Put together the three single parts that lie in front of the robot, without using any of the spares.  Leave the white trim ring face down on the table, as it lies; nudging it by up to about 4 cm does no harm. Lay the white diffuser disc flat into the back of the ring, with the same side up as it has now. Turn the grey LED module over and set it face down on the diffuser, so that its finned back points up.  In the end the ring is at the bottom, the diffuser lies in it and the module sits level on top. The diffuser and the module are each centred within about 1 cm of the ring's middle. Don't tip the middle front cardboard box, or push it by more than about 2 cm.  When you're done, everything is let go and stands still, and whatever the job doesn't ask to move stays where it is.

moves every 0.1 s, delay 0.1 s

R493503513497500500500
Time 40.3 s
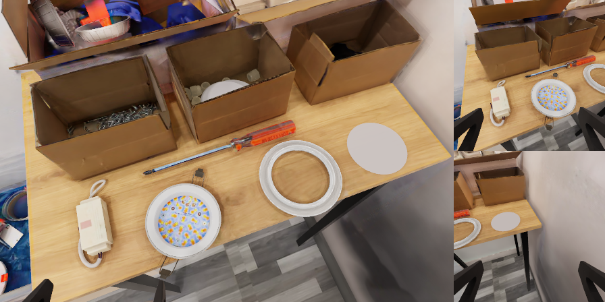C563 R579574251497535594600502502099e592586135 L470574250501535594600499500099e458586134

R486506526493500500500
R482504532494500501500
R479504534494500501500
R480512532491500500500
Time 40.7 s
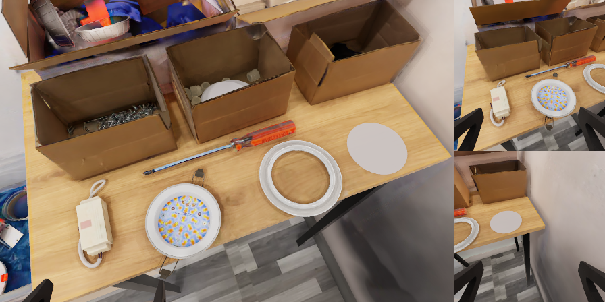C563 R576576259499542591600500501099e590586145 L470574250501535594600499500099e458586134

R478512535491499501500
R479511535492499501500
R480513534492500500500e494491540
R480516533491500500500e496489540
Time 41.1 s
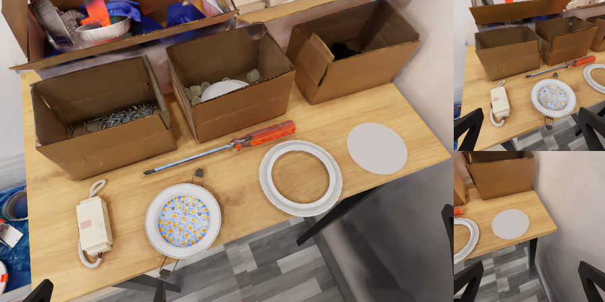C563 R569581272500553585600501500099e585584161 L470574250501535594600499500099e458586134

R479518533491499499500
R483519533491500500500
R481519529491500501500
R486514519493500500500
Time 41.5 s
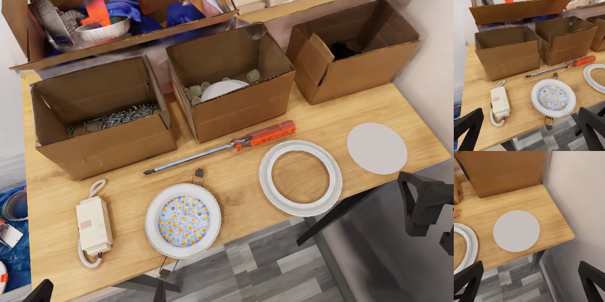C563 R564586283500561579600500500099e583581172 L470574250501535594600499500099e458586134

R490512514495499500500e503490520
R492513513495500500500e506490518
R494512514496499498500
R501508514497500498500
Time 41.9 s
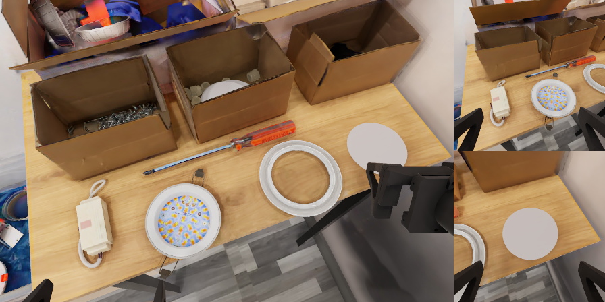C563 R558592288499567574600501501099e581577179 L470574250501535594600499500099e458586134

R501508510497501499500
R500506509
R498504508498500500500e505493511
R498504508e507492512
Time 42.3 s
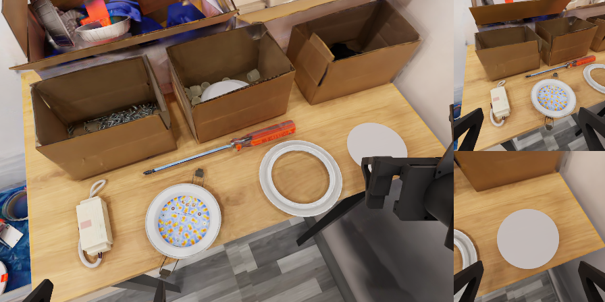C563 R558595291500569572600500500099e581575183 L470574250501535594600499500099e458586134

R499502509498499499500
R504503508
R505501506
R504500503
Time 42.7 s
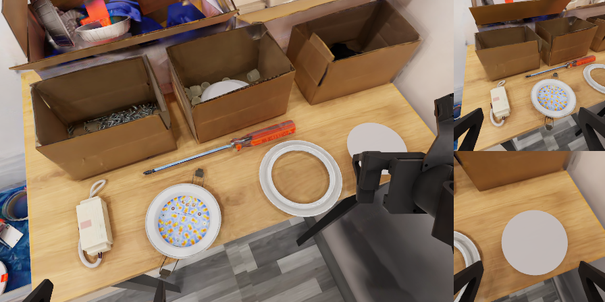C563 R557597293499571570600500501099e582573186 L470574250501535594600499500099e458586134

R503498503
R504498503
R503498503
R503498503
R503498503
R503498503
R503498503
R503498503
R503499502
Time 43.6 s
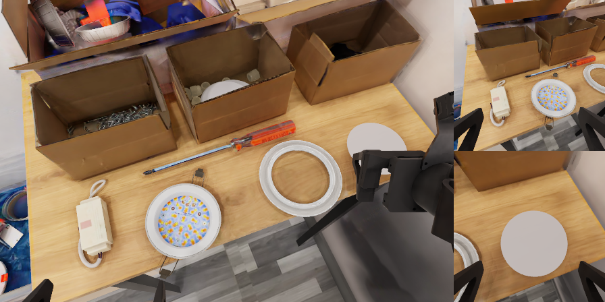C563 R557596293500571570600500501099e582573187 L470574250501535594600499500099e458586134

hold
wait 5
R501507508
R502513514
R502513510
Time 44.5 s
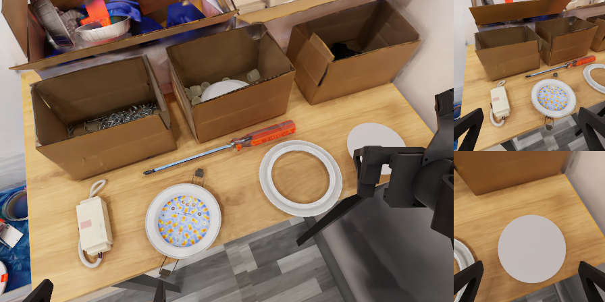C563 R557597296500570571600500501099e582572188 L470574250501535594600499500099e458586134

R500512506
R498512507
R497509505
R497506503
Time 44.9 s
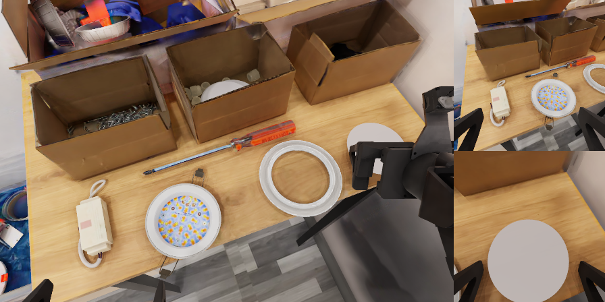C563 R559602300501571570600498501099e583569192 L470574250501535594600499500099e458586134

R497506502e503496505
R497508502e503496505
R499507502
R500507500
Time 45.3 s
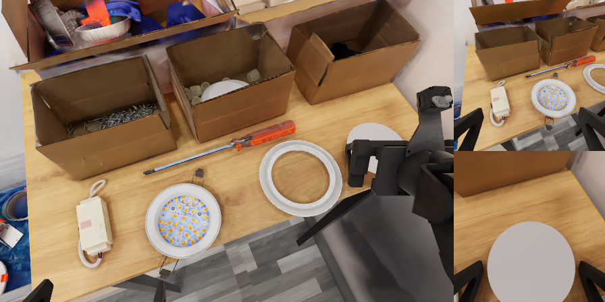C563 R558603301500571571600500501099e583568193 L470574250501535594600499500099e458586134

R500507498499500499495
R499507497499500499495
R498507497498500500492
R497507496498499500492
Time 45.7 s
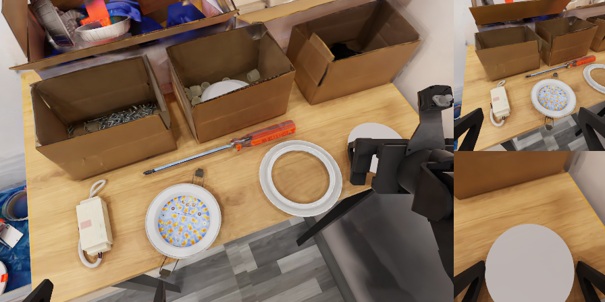C563 R558603301500570571600500500093e583568194 L470574250501535594600499500099e458586134

R497503496499499500492
R497499496499500500492e505499501
R497499497499500500495e505499501
R498500498500498499495
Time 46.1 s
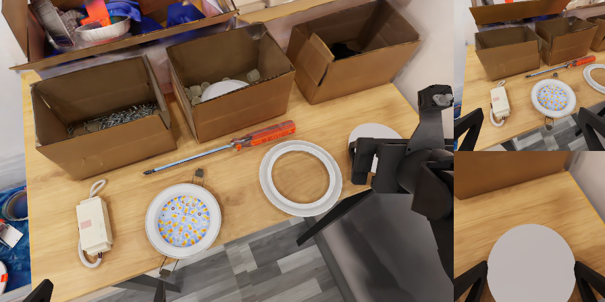C563 R558603301500571571600500500090e584567194 L470574250501535594600499500099e458586134

R498500498500499500506
R499500498
R499500498
R499500498
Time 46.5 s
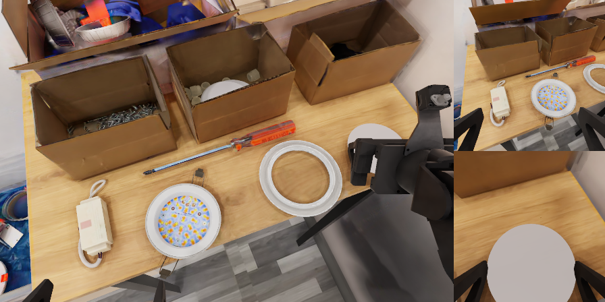C563 R558603301500571571600500500090e584567194 L470574250501535594600499500099e458586134

R500500498
R500501498
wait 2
R498493501
R496487502
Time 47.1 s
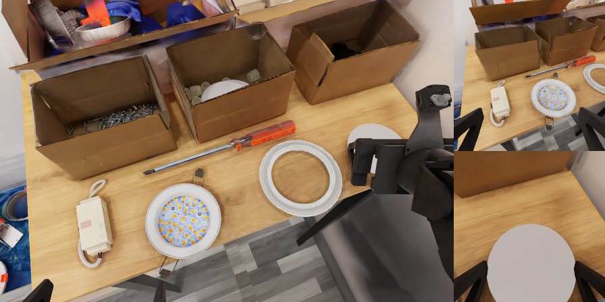C563 R558603301500571570600500501090e585567194 L470574250501535594600499500099e458586134

R491475499501494500500
R485464496502488500500
R479464491504486500500
R473475484503486501500
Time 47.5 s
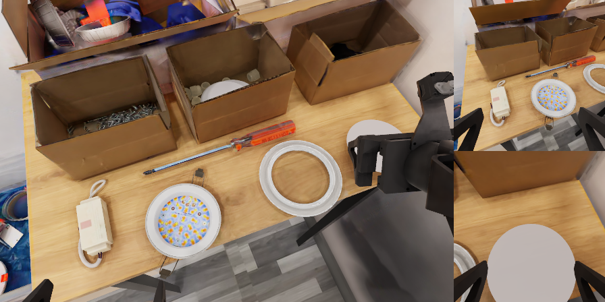C563 R554595299494573568599499511090e586567194 L470574250501535594600499500099e458586134

R469487479502487501500
R468499478501487501500
R468503479500487501500
R471504482500488500500
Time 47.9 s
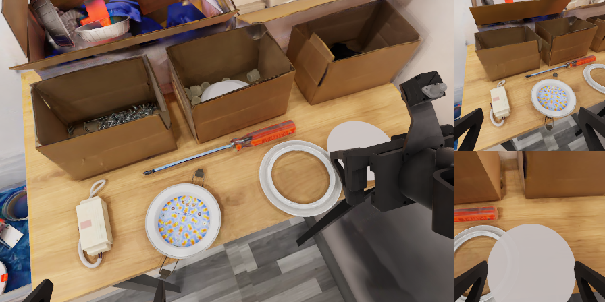C563 R543590293480571567596499529090e588569192 L470574250501535594600499500099e458586134

R480503487501492501500
R484506492501494501500
R484509494500493501500
R484512494499494500500
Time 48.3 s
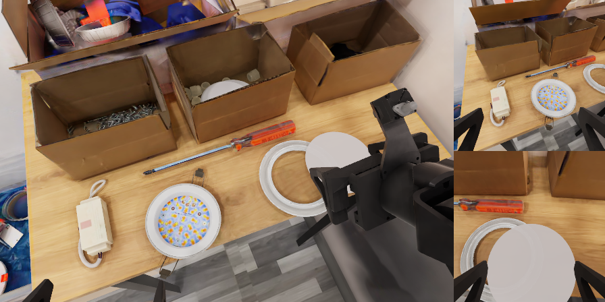C563 R534591289471570565591499542090e588569191 L470574250501535594600499500099e458586134

R488513496499496500500
R489512496499496500500
R490511497498496500500
R490509497498497501500
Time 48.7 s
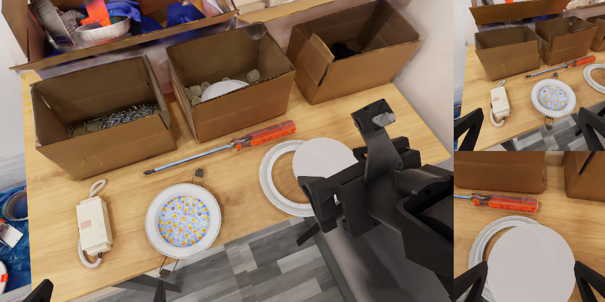C563 R532594288468571563588498547090e588569191 L470574250501535594600499500099e458586134

R490509497499497501500
R489507498500497501500
R491507498499497500500e501497504
R494505498e501497504
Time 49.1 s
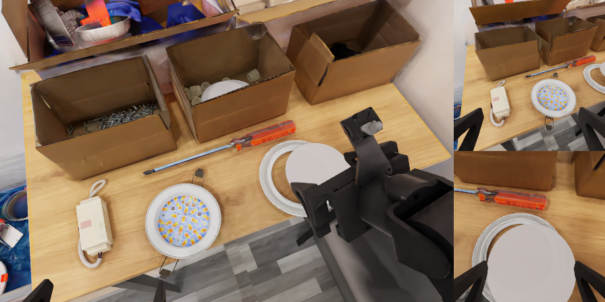C563 R530596287466571562587499549090e588569191 L470574250501535594600499500099e458586134

R496501501
R501499503
R501499503
R502499503
R501499503
R502499503
R501499503
R501499503
R501499503
R501499503
R501499503
R501499502
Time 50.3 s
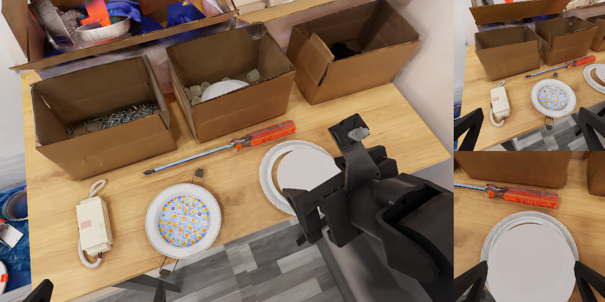C563 R527597286464571560586499551090e588569192 L470574250501535594600499500099e458586134

hold
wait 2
R499502502
R498504503
R496506504
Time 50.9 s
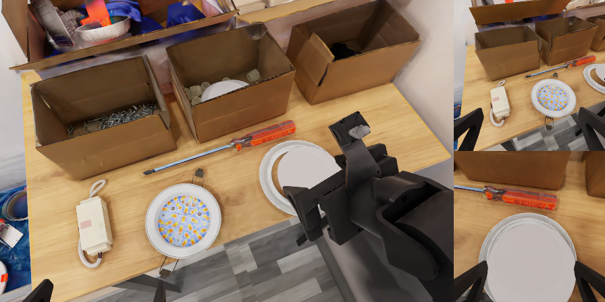C563 R528597287465571561586499551090e588568192 L470574250501535594600499500099e458586134

R493506503
R492506502
R489505501
R488502500
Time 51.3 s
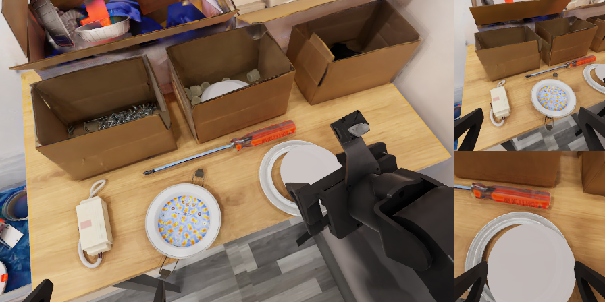C563 R529600289466571561587499550090e587568193 L470574250501535594600499500099e458586134

R489500499
R490498499
R491498498
R490499498
R490498498
R491498498
R491498498
R491498498
R491498498
R491498498
R492498498
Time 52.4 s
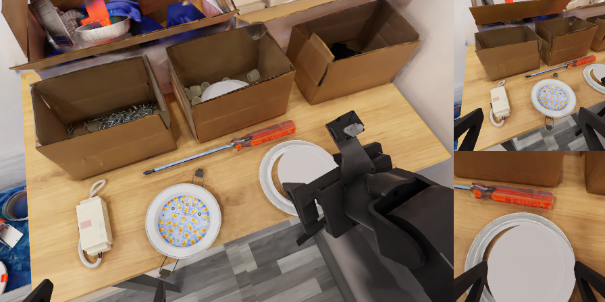C563 R528601289466571561587499550090e587567194 L470574250501535594600499500099e458586134

R495499499
R497499500
hold
hold
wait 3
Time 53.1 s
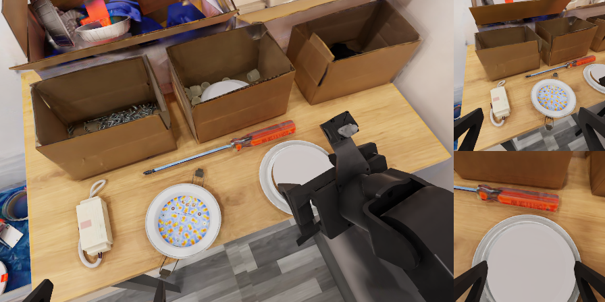C563 R526600289465571561586499551090e586567194 L470574250501535594600499500099e458586134

hold
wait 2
R499500499 L506509501492498500500
R497500499 L512518502484497500500
R497500499500500500514 L520517507484497498500
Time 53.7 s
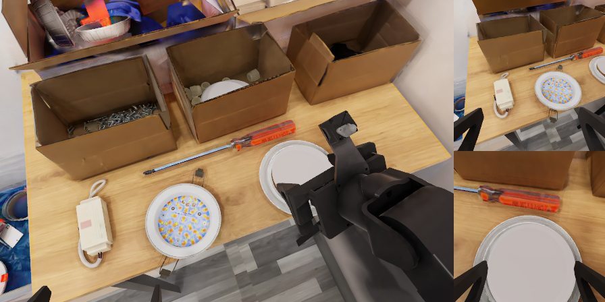C563 R526600289465571561586499551090e585567194 L470578249497547588600501503099e460587136

R497500499500500500511 L522517510484497498500
R499499499500501500508 L520520510482497499500
R499498499 L519520511482497499500
R496492499 L520521519489498499500e506497530
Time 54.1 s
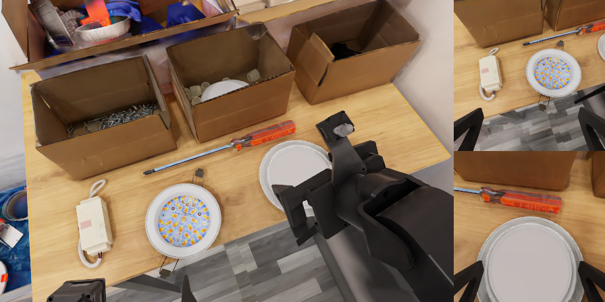C563 R525600289465571561587499550099e585567194 L475585251493566575600501509099e466587144

R495487500 L521523525496500499500e501496525
R493482502e502495505 L518527522496502501500
R495469500502499506500e507498501 L508519512497500500500
R500462495502498509500 L503507505
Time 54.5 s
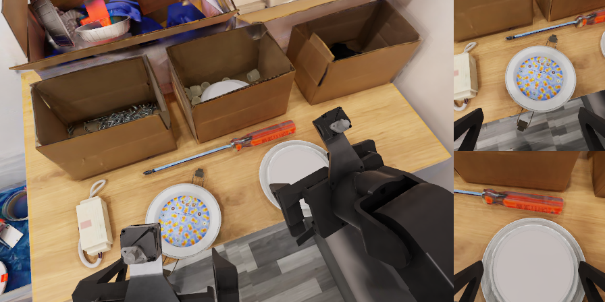C563 R523598288465573559587501550099e585567194 L481592258492571570599501510099e468586153

R508463491503500513500 L504501501e491498505
R515473489503502514500 L504500501e489498505
R516488485500502511500 L502499503
R511498487499501506500 L496499503
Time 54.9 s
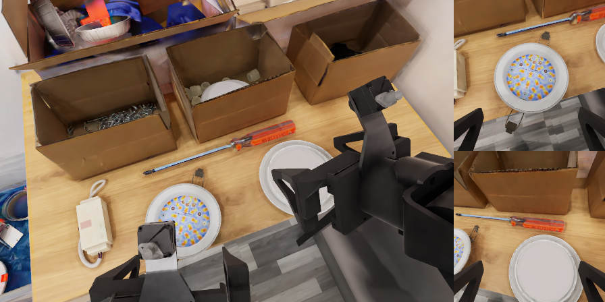C563 R523584286453564561585514551099e587568192 L483593259494571570600499510099e467586154

R509495490501500505500 L497500502
R510493491501500506500 L497501502
R513496490500501506500 L497501502e489498504
R512498490500501505500 L496501502e488498505
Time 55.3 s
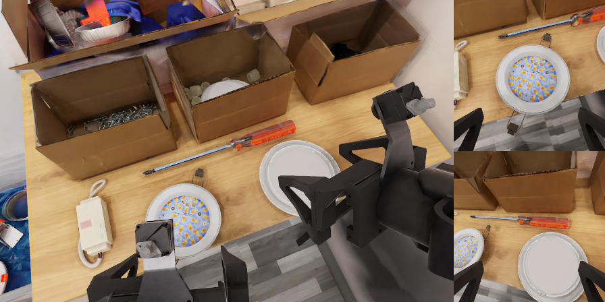C563 R523581283447560561583521551099e588571189 L483593259494571570599499510099e466586154

R510498491500501504500 L496500502
R510497491500501504500 L498500502
R511497491500501505500
R511499491500501504500
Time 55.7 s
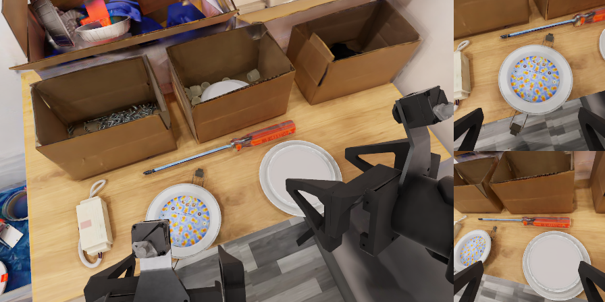C563 R524578281443555561581528551099e589572186 L482593259493571570599500510099e464585155

R510502494
R508503495
R507502496
R508502496
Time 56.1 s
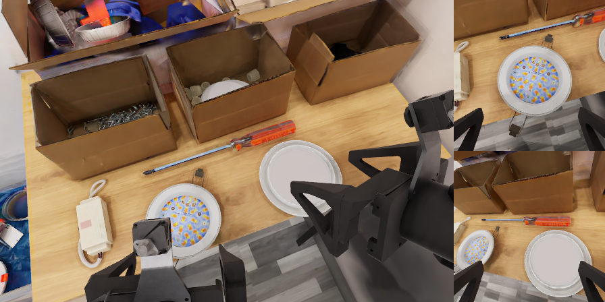C563 R525578280443555561581528551099e589573185 L483593259493571570599500510099e464585155

R508502496
R508503497
R508503497
R508503496
R508503496
R508503497
R508503496
R508503496
R508503497
R508503497 L503508504
R508503497 L506515509
R508503496 L506518510
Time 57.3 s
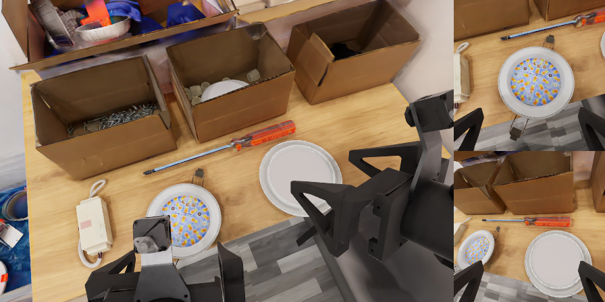C563 R525578280442555561581528551099e589573185 L482595261492570571599501510099e464585156

R508504496 L505515509
R506503497 L504510509
R504502497 L503508508e497497509
R504502497 L504506508e497497509
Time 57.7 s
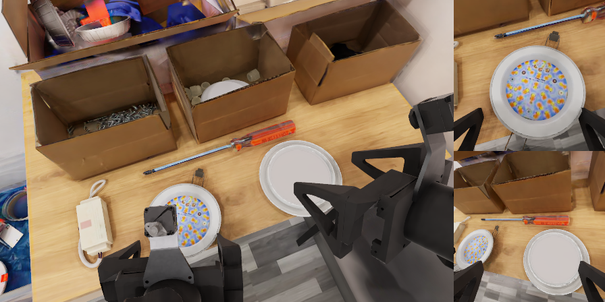C563 R526578280443555561581529551099e590573184 L483600265493571570599500511099e464584159

R504502498 L503505508
R504502498 L499504507
R504502497 L499504506
R504502497 L500502506
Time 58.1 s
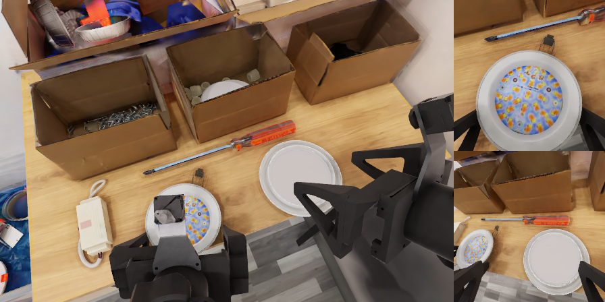C563 R526578280443555561581529551099e590573184 L484602268493571570600500510099e464584162

R504502498 L499502506
R504502498 L500500504500500500491
R504502497 L500500501500500500491
R504502497 L500500501500500500482e495499502
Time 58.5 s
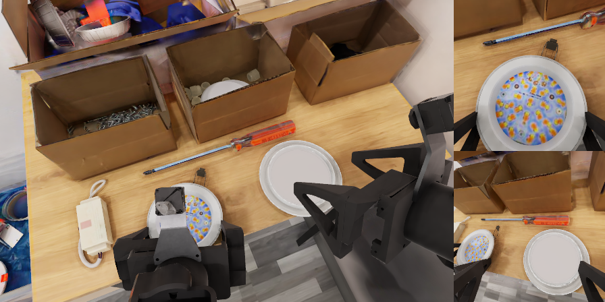C563 R526578280443555561581529551099e590573184 L484602269493571570600500510094e463583163

R504502497 L500500500500500500482e494498502
R500501494499501508500 L500489500500500498483
R495499491499501516500 L500477500500499495491
R492501490498501518500 L500473501500498488491
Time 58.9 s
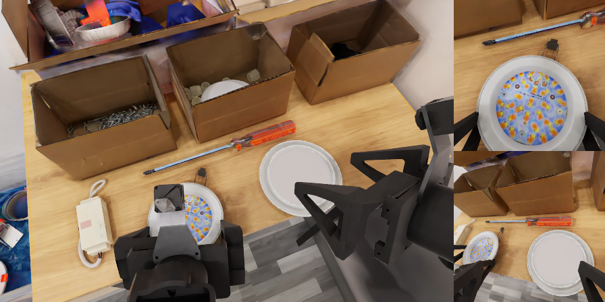C563 R526577279439550561579535550099e590574183 L484601269494573568600499510093e462582164

R488500490498501518500 L499471504501497483491
R484498491498501519500 L497470505501496482490
R485500490497501520500 L501472504501496481490
R487503491497501519500 L501473503500495481490
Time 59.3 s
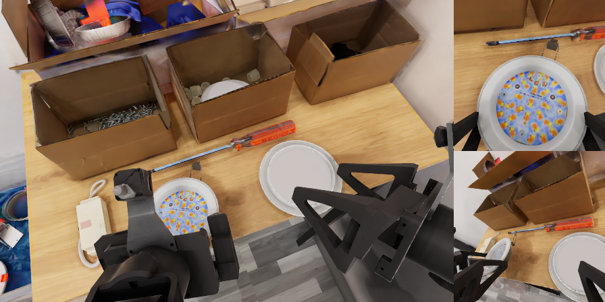C563 R522575276428533561567555549099e587578177 L483595269508576565596477514093e462582166

R487506492496501518500e491506488 L505474503500496480490
R487507493496501518500e493505490 L507473504501496480490e507498507
R486507493497500517500 L504474503500496480490e504498507
R483508493496500518500 L503474503500497482490
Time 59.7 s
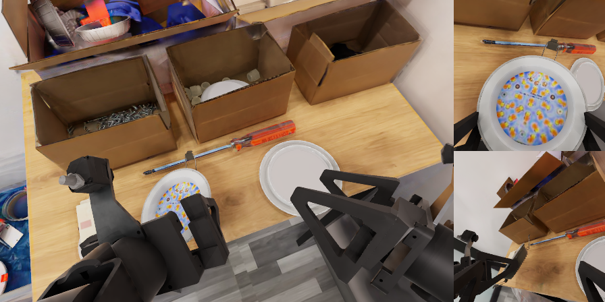C563 R518572274423513562551571548099e583580173 L484588269526573563585452521093e464582168

R483508494495500519500 L500474504500495482490
R486508496495500519500e490502495 L505474504500496480490
R487509497495501518500e493501498 L509475504500496479490e504497508
R484511497496500516500 L508476505500496480490e500497508
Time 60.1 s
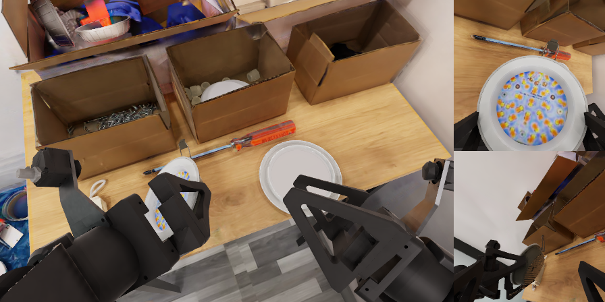C563 R513570272423491563528584546099e578582170 L484581270543566561567431528093e466581170

R482509498496500518500 L504477504500497484490
R481508501495500519500 L503477505500496482490
R483508504495500518500e489495511 L506478506500495481490
R491509505495500510500e502495512 L515481505499496480490e507498506
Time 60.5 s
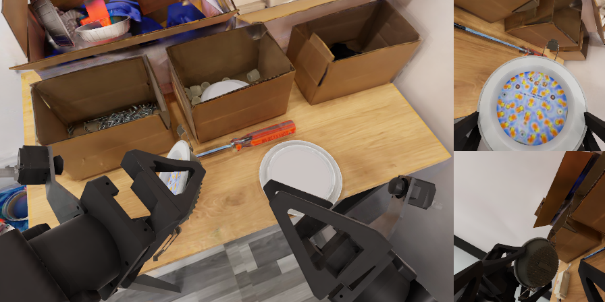C563 R508569271428472564504589544099e573582171 L485575272554556562547418533093e467580173

R490508502498498499500 L519483506499497479490e505498505
R501503503 L512490505499498486490
R503502503 L509492505499497486490
R502503503e515496510 L512494504498497487490
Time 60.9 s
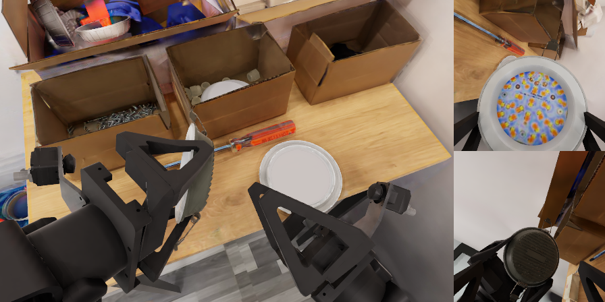C563 R505570271429469564499591542099e573581173 L490569274564542564523410536093e469579175

R502502503e517495511 L513497502499499492490e502500500
R500503501501498496500 L511496503500499492490e497500500
R500500503 L506500501499499494490
R501500504 L505500501498498491490
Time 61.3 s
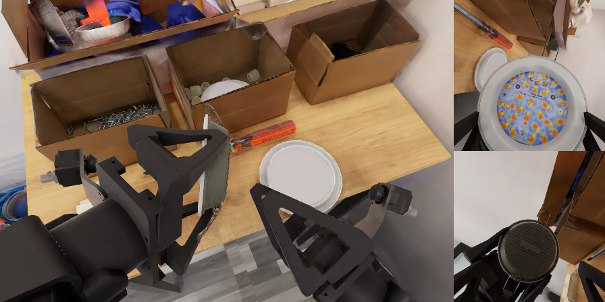C563 R506571271429470564499591542099e577580174 L495568275569534564510408537093e472579175

R501500503 L507500502498498490490
R501501503e511495509 L510499502499499492490
R501501503e511495509 L509498501500500496490e502500499
R500502502501499497500 L505496501e497500500
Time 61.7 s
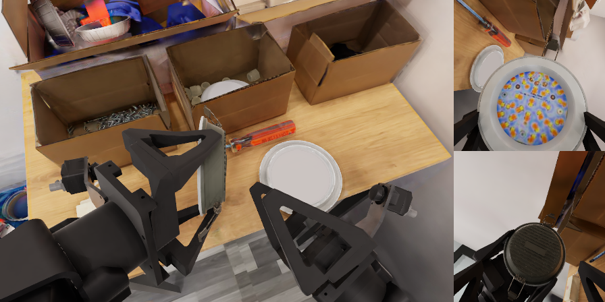C563 R505570271430469564498591542099e578580175 L495568275570529565500408540093e474579175

R501500503 L503499499
R501501504
R501501503
R501501504
R501501504
R501501504
R501501503
R501501504
R501501504
R501501503
R501501503
R494499509
R488498513
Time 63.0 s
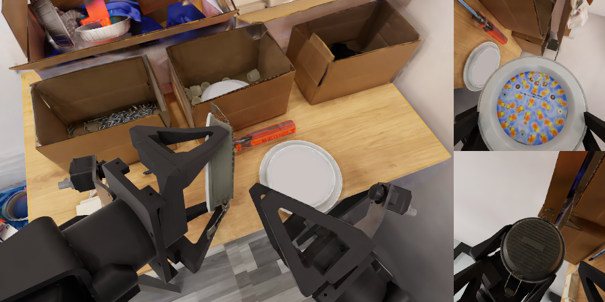C563 R505571271429470564499591542099e579579177 L497568276571528565500408540093e473579175

R486498514
R483496510
R485498507e497491516
R488500506e501491516
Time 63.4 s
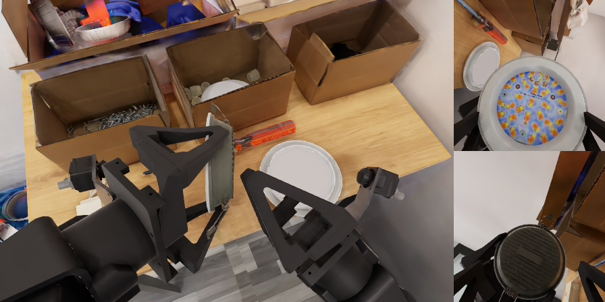C563 R502570276430469565500591542099e576577181 L497568276571528565500408540093e473579175

R490500504
R497503507
R497502507
R496500506
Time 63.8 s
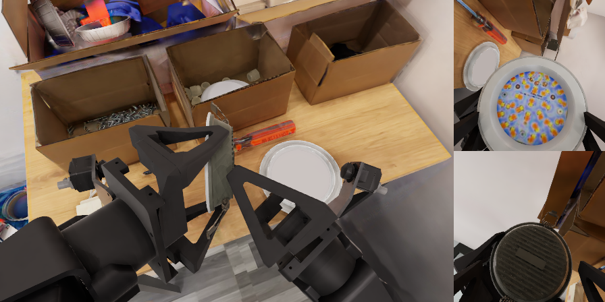C563 R498569277429470564499591542099e576575184 L497568276571528565500408539093e473579175

R496499505e503493511
R494499504e503492512
R494500503500498498491
R503503505500500498491
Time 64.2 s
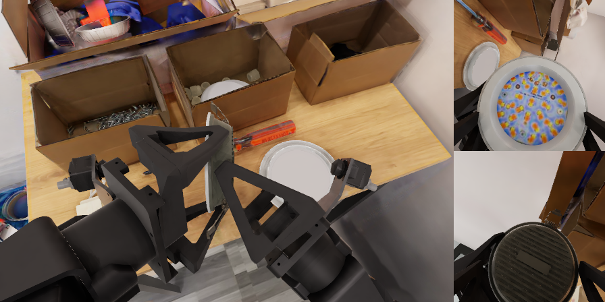C563 R496568277429469564498591542097e576573187 L497568276571528565500408539093e473579175

R504504505499501498482
R503503504500500499482
R502501503500500499482e506495507
R502503504500500499491e506495507
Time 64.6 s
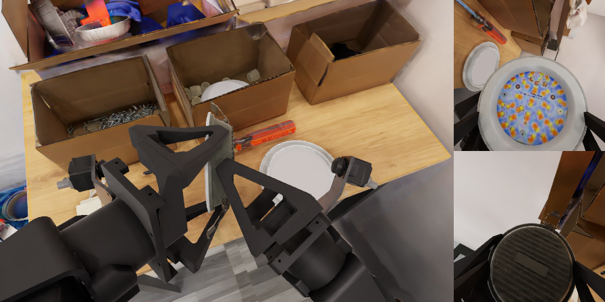C563 R496568277429469564498591542086e576573187 L496568276570528565500408539093e473579175

R502501503500500498491
R502502503500501498491
R502501503
R503502503
R502502503
R502501503
R502501503
R502501503
R502501503
R502501503
R502501502
R502501502 L500500500500500500514
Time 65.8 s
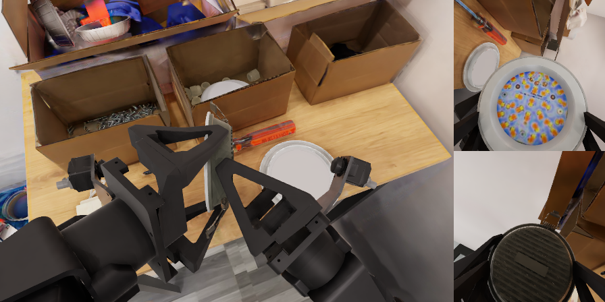C563 R496568278429469564499591542085e577572188 L496568276570528566500408539093e473579175

R503501502 L500500500499500500508
R503501502 L493499498500500500506
L486499497
R508499500500500498490 L474497494e474500495
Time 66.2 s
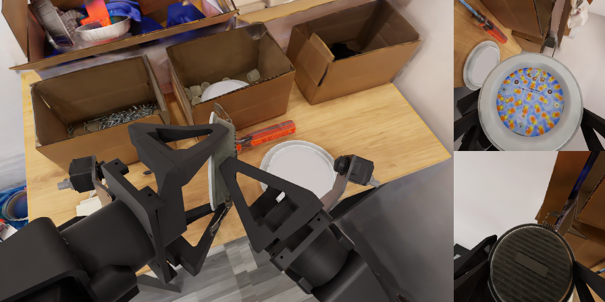C563 R497569278429471564501591542085e580572189 L496567275571528565500408540099e471579175

R516500500499500494490e523498500 L465496492e468500494
R520501499499501489490e530498499 L457497491500498503500
R515495497501501487490 L462496490
R503487494502499491490 L466498490
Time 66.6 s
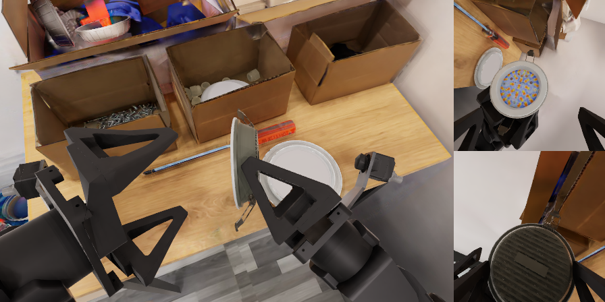C563 R506575281428487568519591537085e587571189 L483565272571527565499408540099e462579173

R500487492502499492490 L463499490
R501492493501499489490 L462498489
R506494495501500490490 L464498490
R508494497501500488490 L478500494
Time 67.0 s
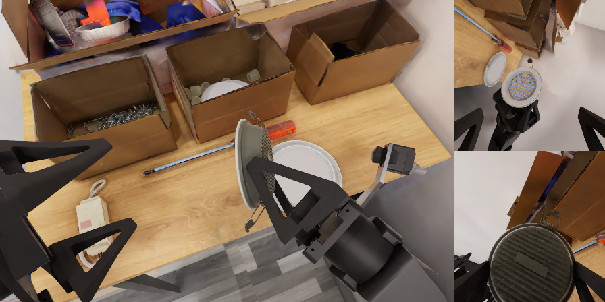C563 R507574280427498569531588535085e592570189 L472564269571527565499408539099e455579171

R506494497500500485490 L493501497e485498494
R507491498500500483490 L500501498e488499495
R507488499501500484490 L495505497499500503500
R505489498502500484490 L497503498
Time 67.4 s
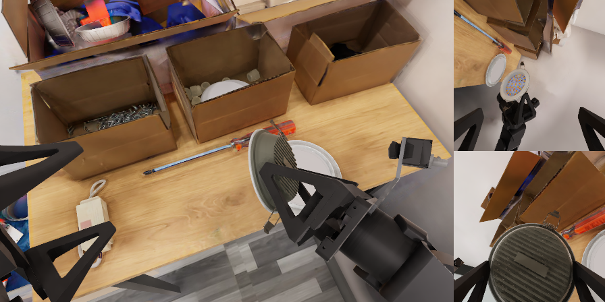C563 R514579281433522571557577530085e599567191 L468563268571527565499408539099e450578169

R504494498500500483490 L499503499
R503497498499499484490 L499502499
R503496500500499484490e500491510 L499503498
R504498500500500483490e498491511 L499502499
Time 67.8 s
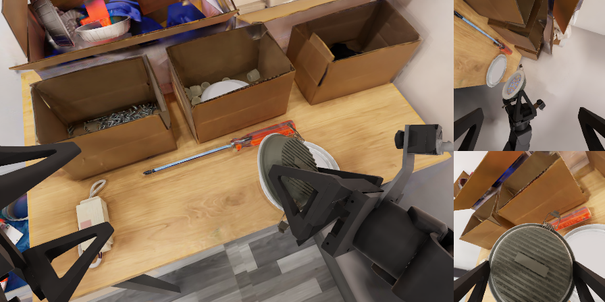C563 R519582282444542571577558526085e601562195 L468563268571527565499408539099e449578169

R501501500499501484490 L499503498e492499496
R498501500500499483490 L499502499e491499496
R499501502500500483490 L497504497
R500504502499500483490 L497503498
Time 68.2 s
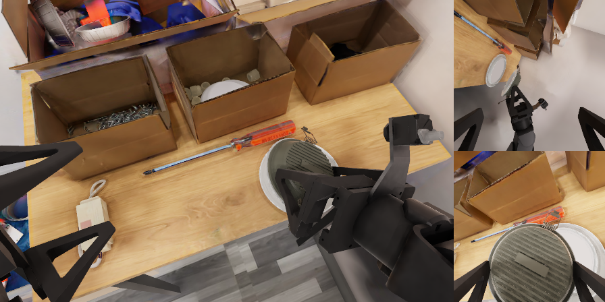C563 R523585283460557572591536522085e600557201 L468563268571527565499408539099e448577169

R498508502498500482490 L498503498
R499511504497501481490 L498503498
R496513504497501482490 L498503498
R490506502499500490490 L498502499
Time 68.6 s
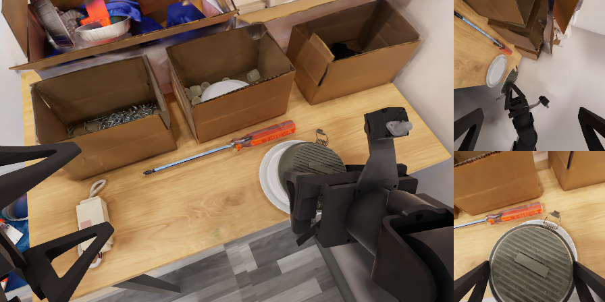C563 R526589284477567571597514519085e598552206 L468563268571527565499408539099e448577169

R491507501499499496490 L499502499
R494509501499500497490
R496509503499500497490
R491506502499499497490
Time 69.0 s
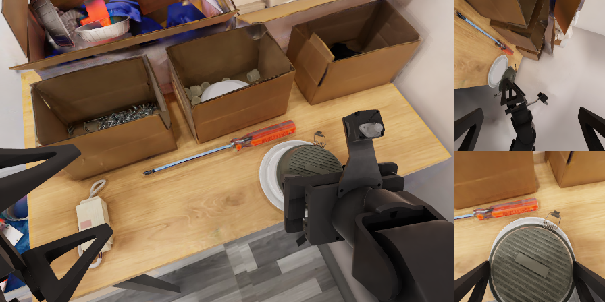C563 R527592285484569570598505518085e594550209 L468564268571527565499408540099e447577168

R491504502
R491504503500499498490e488502501
R493506502499500497490
R492507499
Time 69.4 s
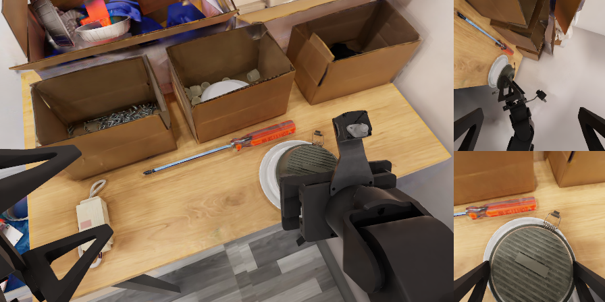C563 R527595286488570570598499518085e592549209 L468564268570528565499408540099e447577168

R491503498
R492500498
R492500498
R492500498
R491500498
R492500498
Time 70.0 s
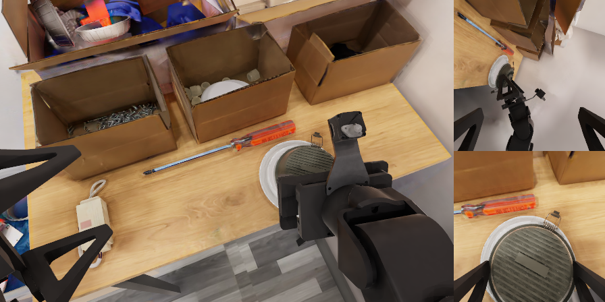C563 R527596286488571570598499517085e591550210 L468564268570528565499408540099e447577168

R493500498
R495501499
R495501499
R495501499
R494500498
R494500498
R495500499
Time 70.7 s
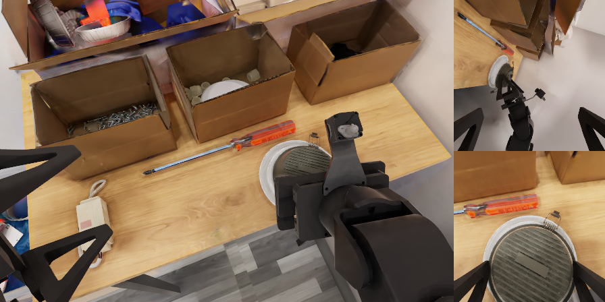C563 R526596286488571569598499517085e591550210 L468564268570528565499408540099e447577168

R496500499
R496500499
R496500499
R496500499
R496500499
R497500499
hold
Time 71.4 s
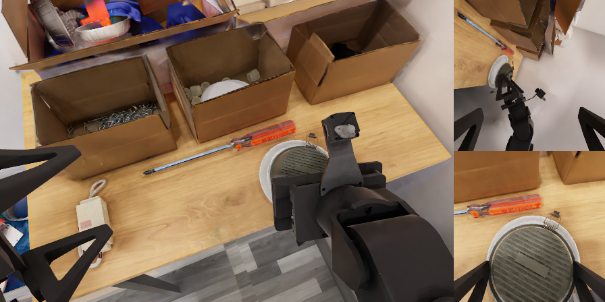C563 R525596286488571569598500518085e590550210 L468564268570528565499408540099e447577168

hold
hold
R500503502
R500506503
R501506504
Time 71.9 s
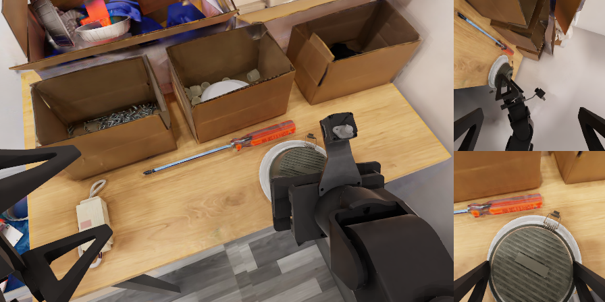C563 R525596287488571569598499518085e589550210 L468564268570528565499408540099e447577168

R501507504
R501507504
R502507504
R501504502
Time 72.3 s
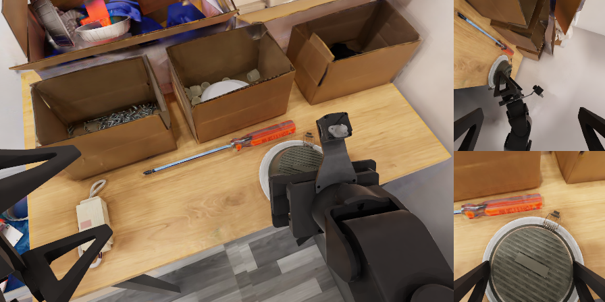C563 R525599288488571569598499519085e588550210 L468564268570528565499408540099e447577168

R501502500
R500501499
hold
R499501499500500501516
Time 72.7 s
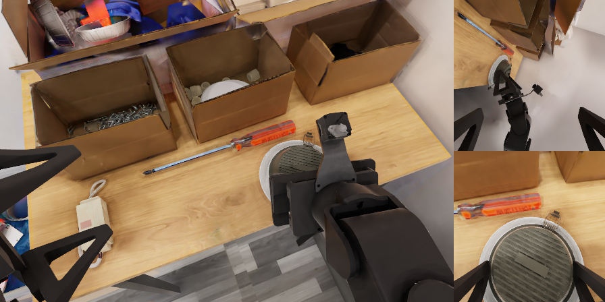C563 R525599288488571569598499518085e588550210 L468564268570528565499408540099e447577168

R499500499500500501516
R498500499500500501512
R497499498
R491494496
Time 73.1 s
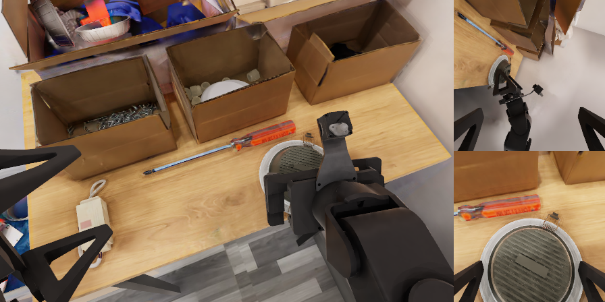C563 R525599289488571570598499518099e588550210 L468564268570528565499408540099e447577168

R484489494
R485481492
R488470494
R494462490503498501500
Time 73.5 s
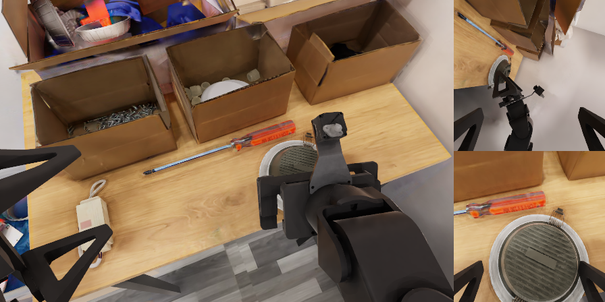C563 R522596286489573568599500516099e587549210 L468564268570528565499408540099e447577168

R499459485503498500500
R502463478502497500500
R503465475502498500500
R499476483502497501500
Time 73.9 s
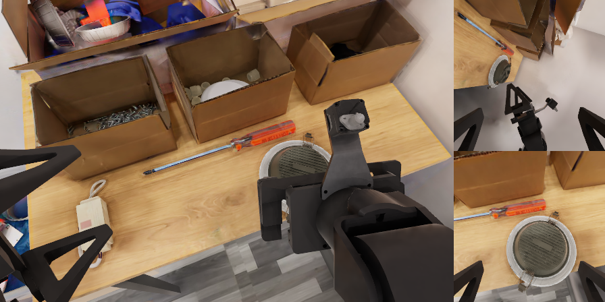C563 R522584280490573568599500515099e590546212 L468564268570528565499408540099e447577168

R497487493503496501500e506501498
R502496499e504503497
R504500499
R503503497
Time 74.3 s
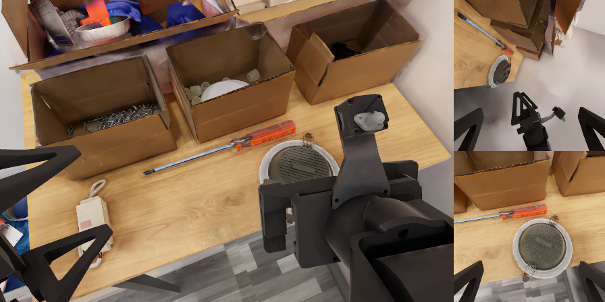C563 R521578278487570570598499518099e592545213 L468564268570528565499408540099e447577168

R503503497
R503503497
R503503497
R503503497
R503503497
R502501498
hold
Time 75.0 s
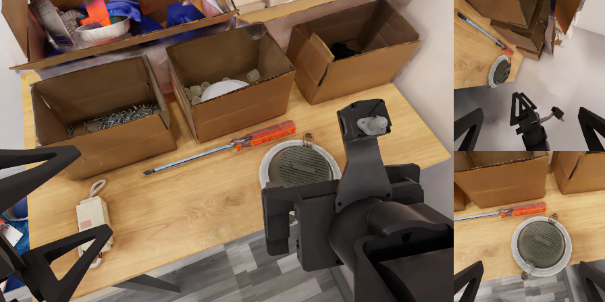C563 R522579277487570570598500518099e593545212 L468564268570528565499408540099e447577168

hold
hold
hold
hold
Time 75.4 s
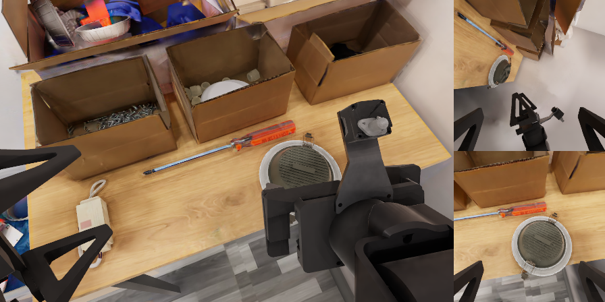C563 R522579277487570570598500518099e593545212 L468564268570528565499408540099e447577168

hold
hold
hold
hold
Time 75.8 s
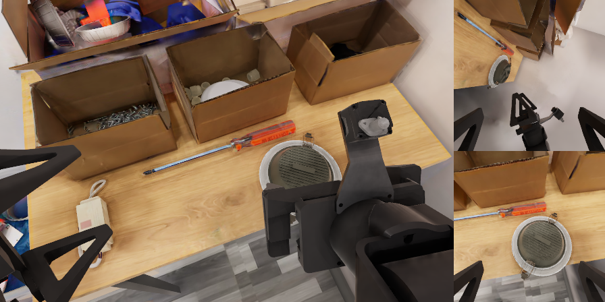C563 R522579277487570570598500518099e593545212 L468564268570528565499408540099e447577168

hold
hold
hold
hold
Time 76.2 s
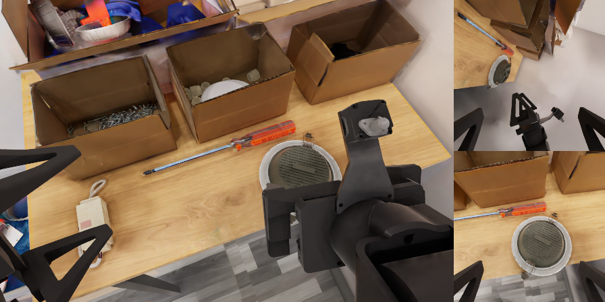C563 R522579277487570570598500518099e593545212 L468564268570528565499408540099e447577168

done
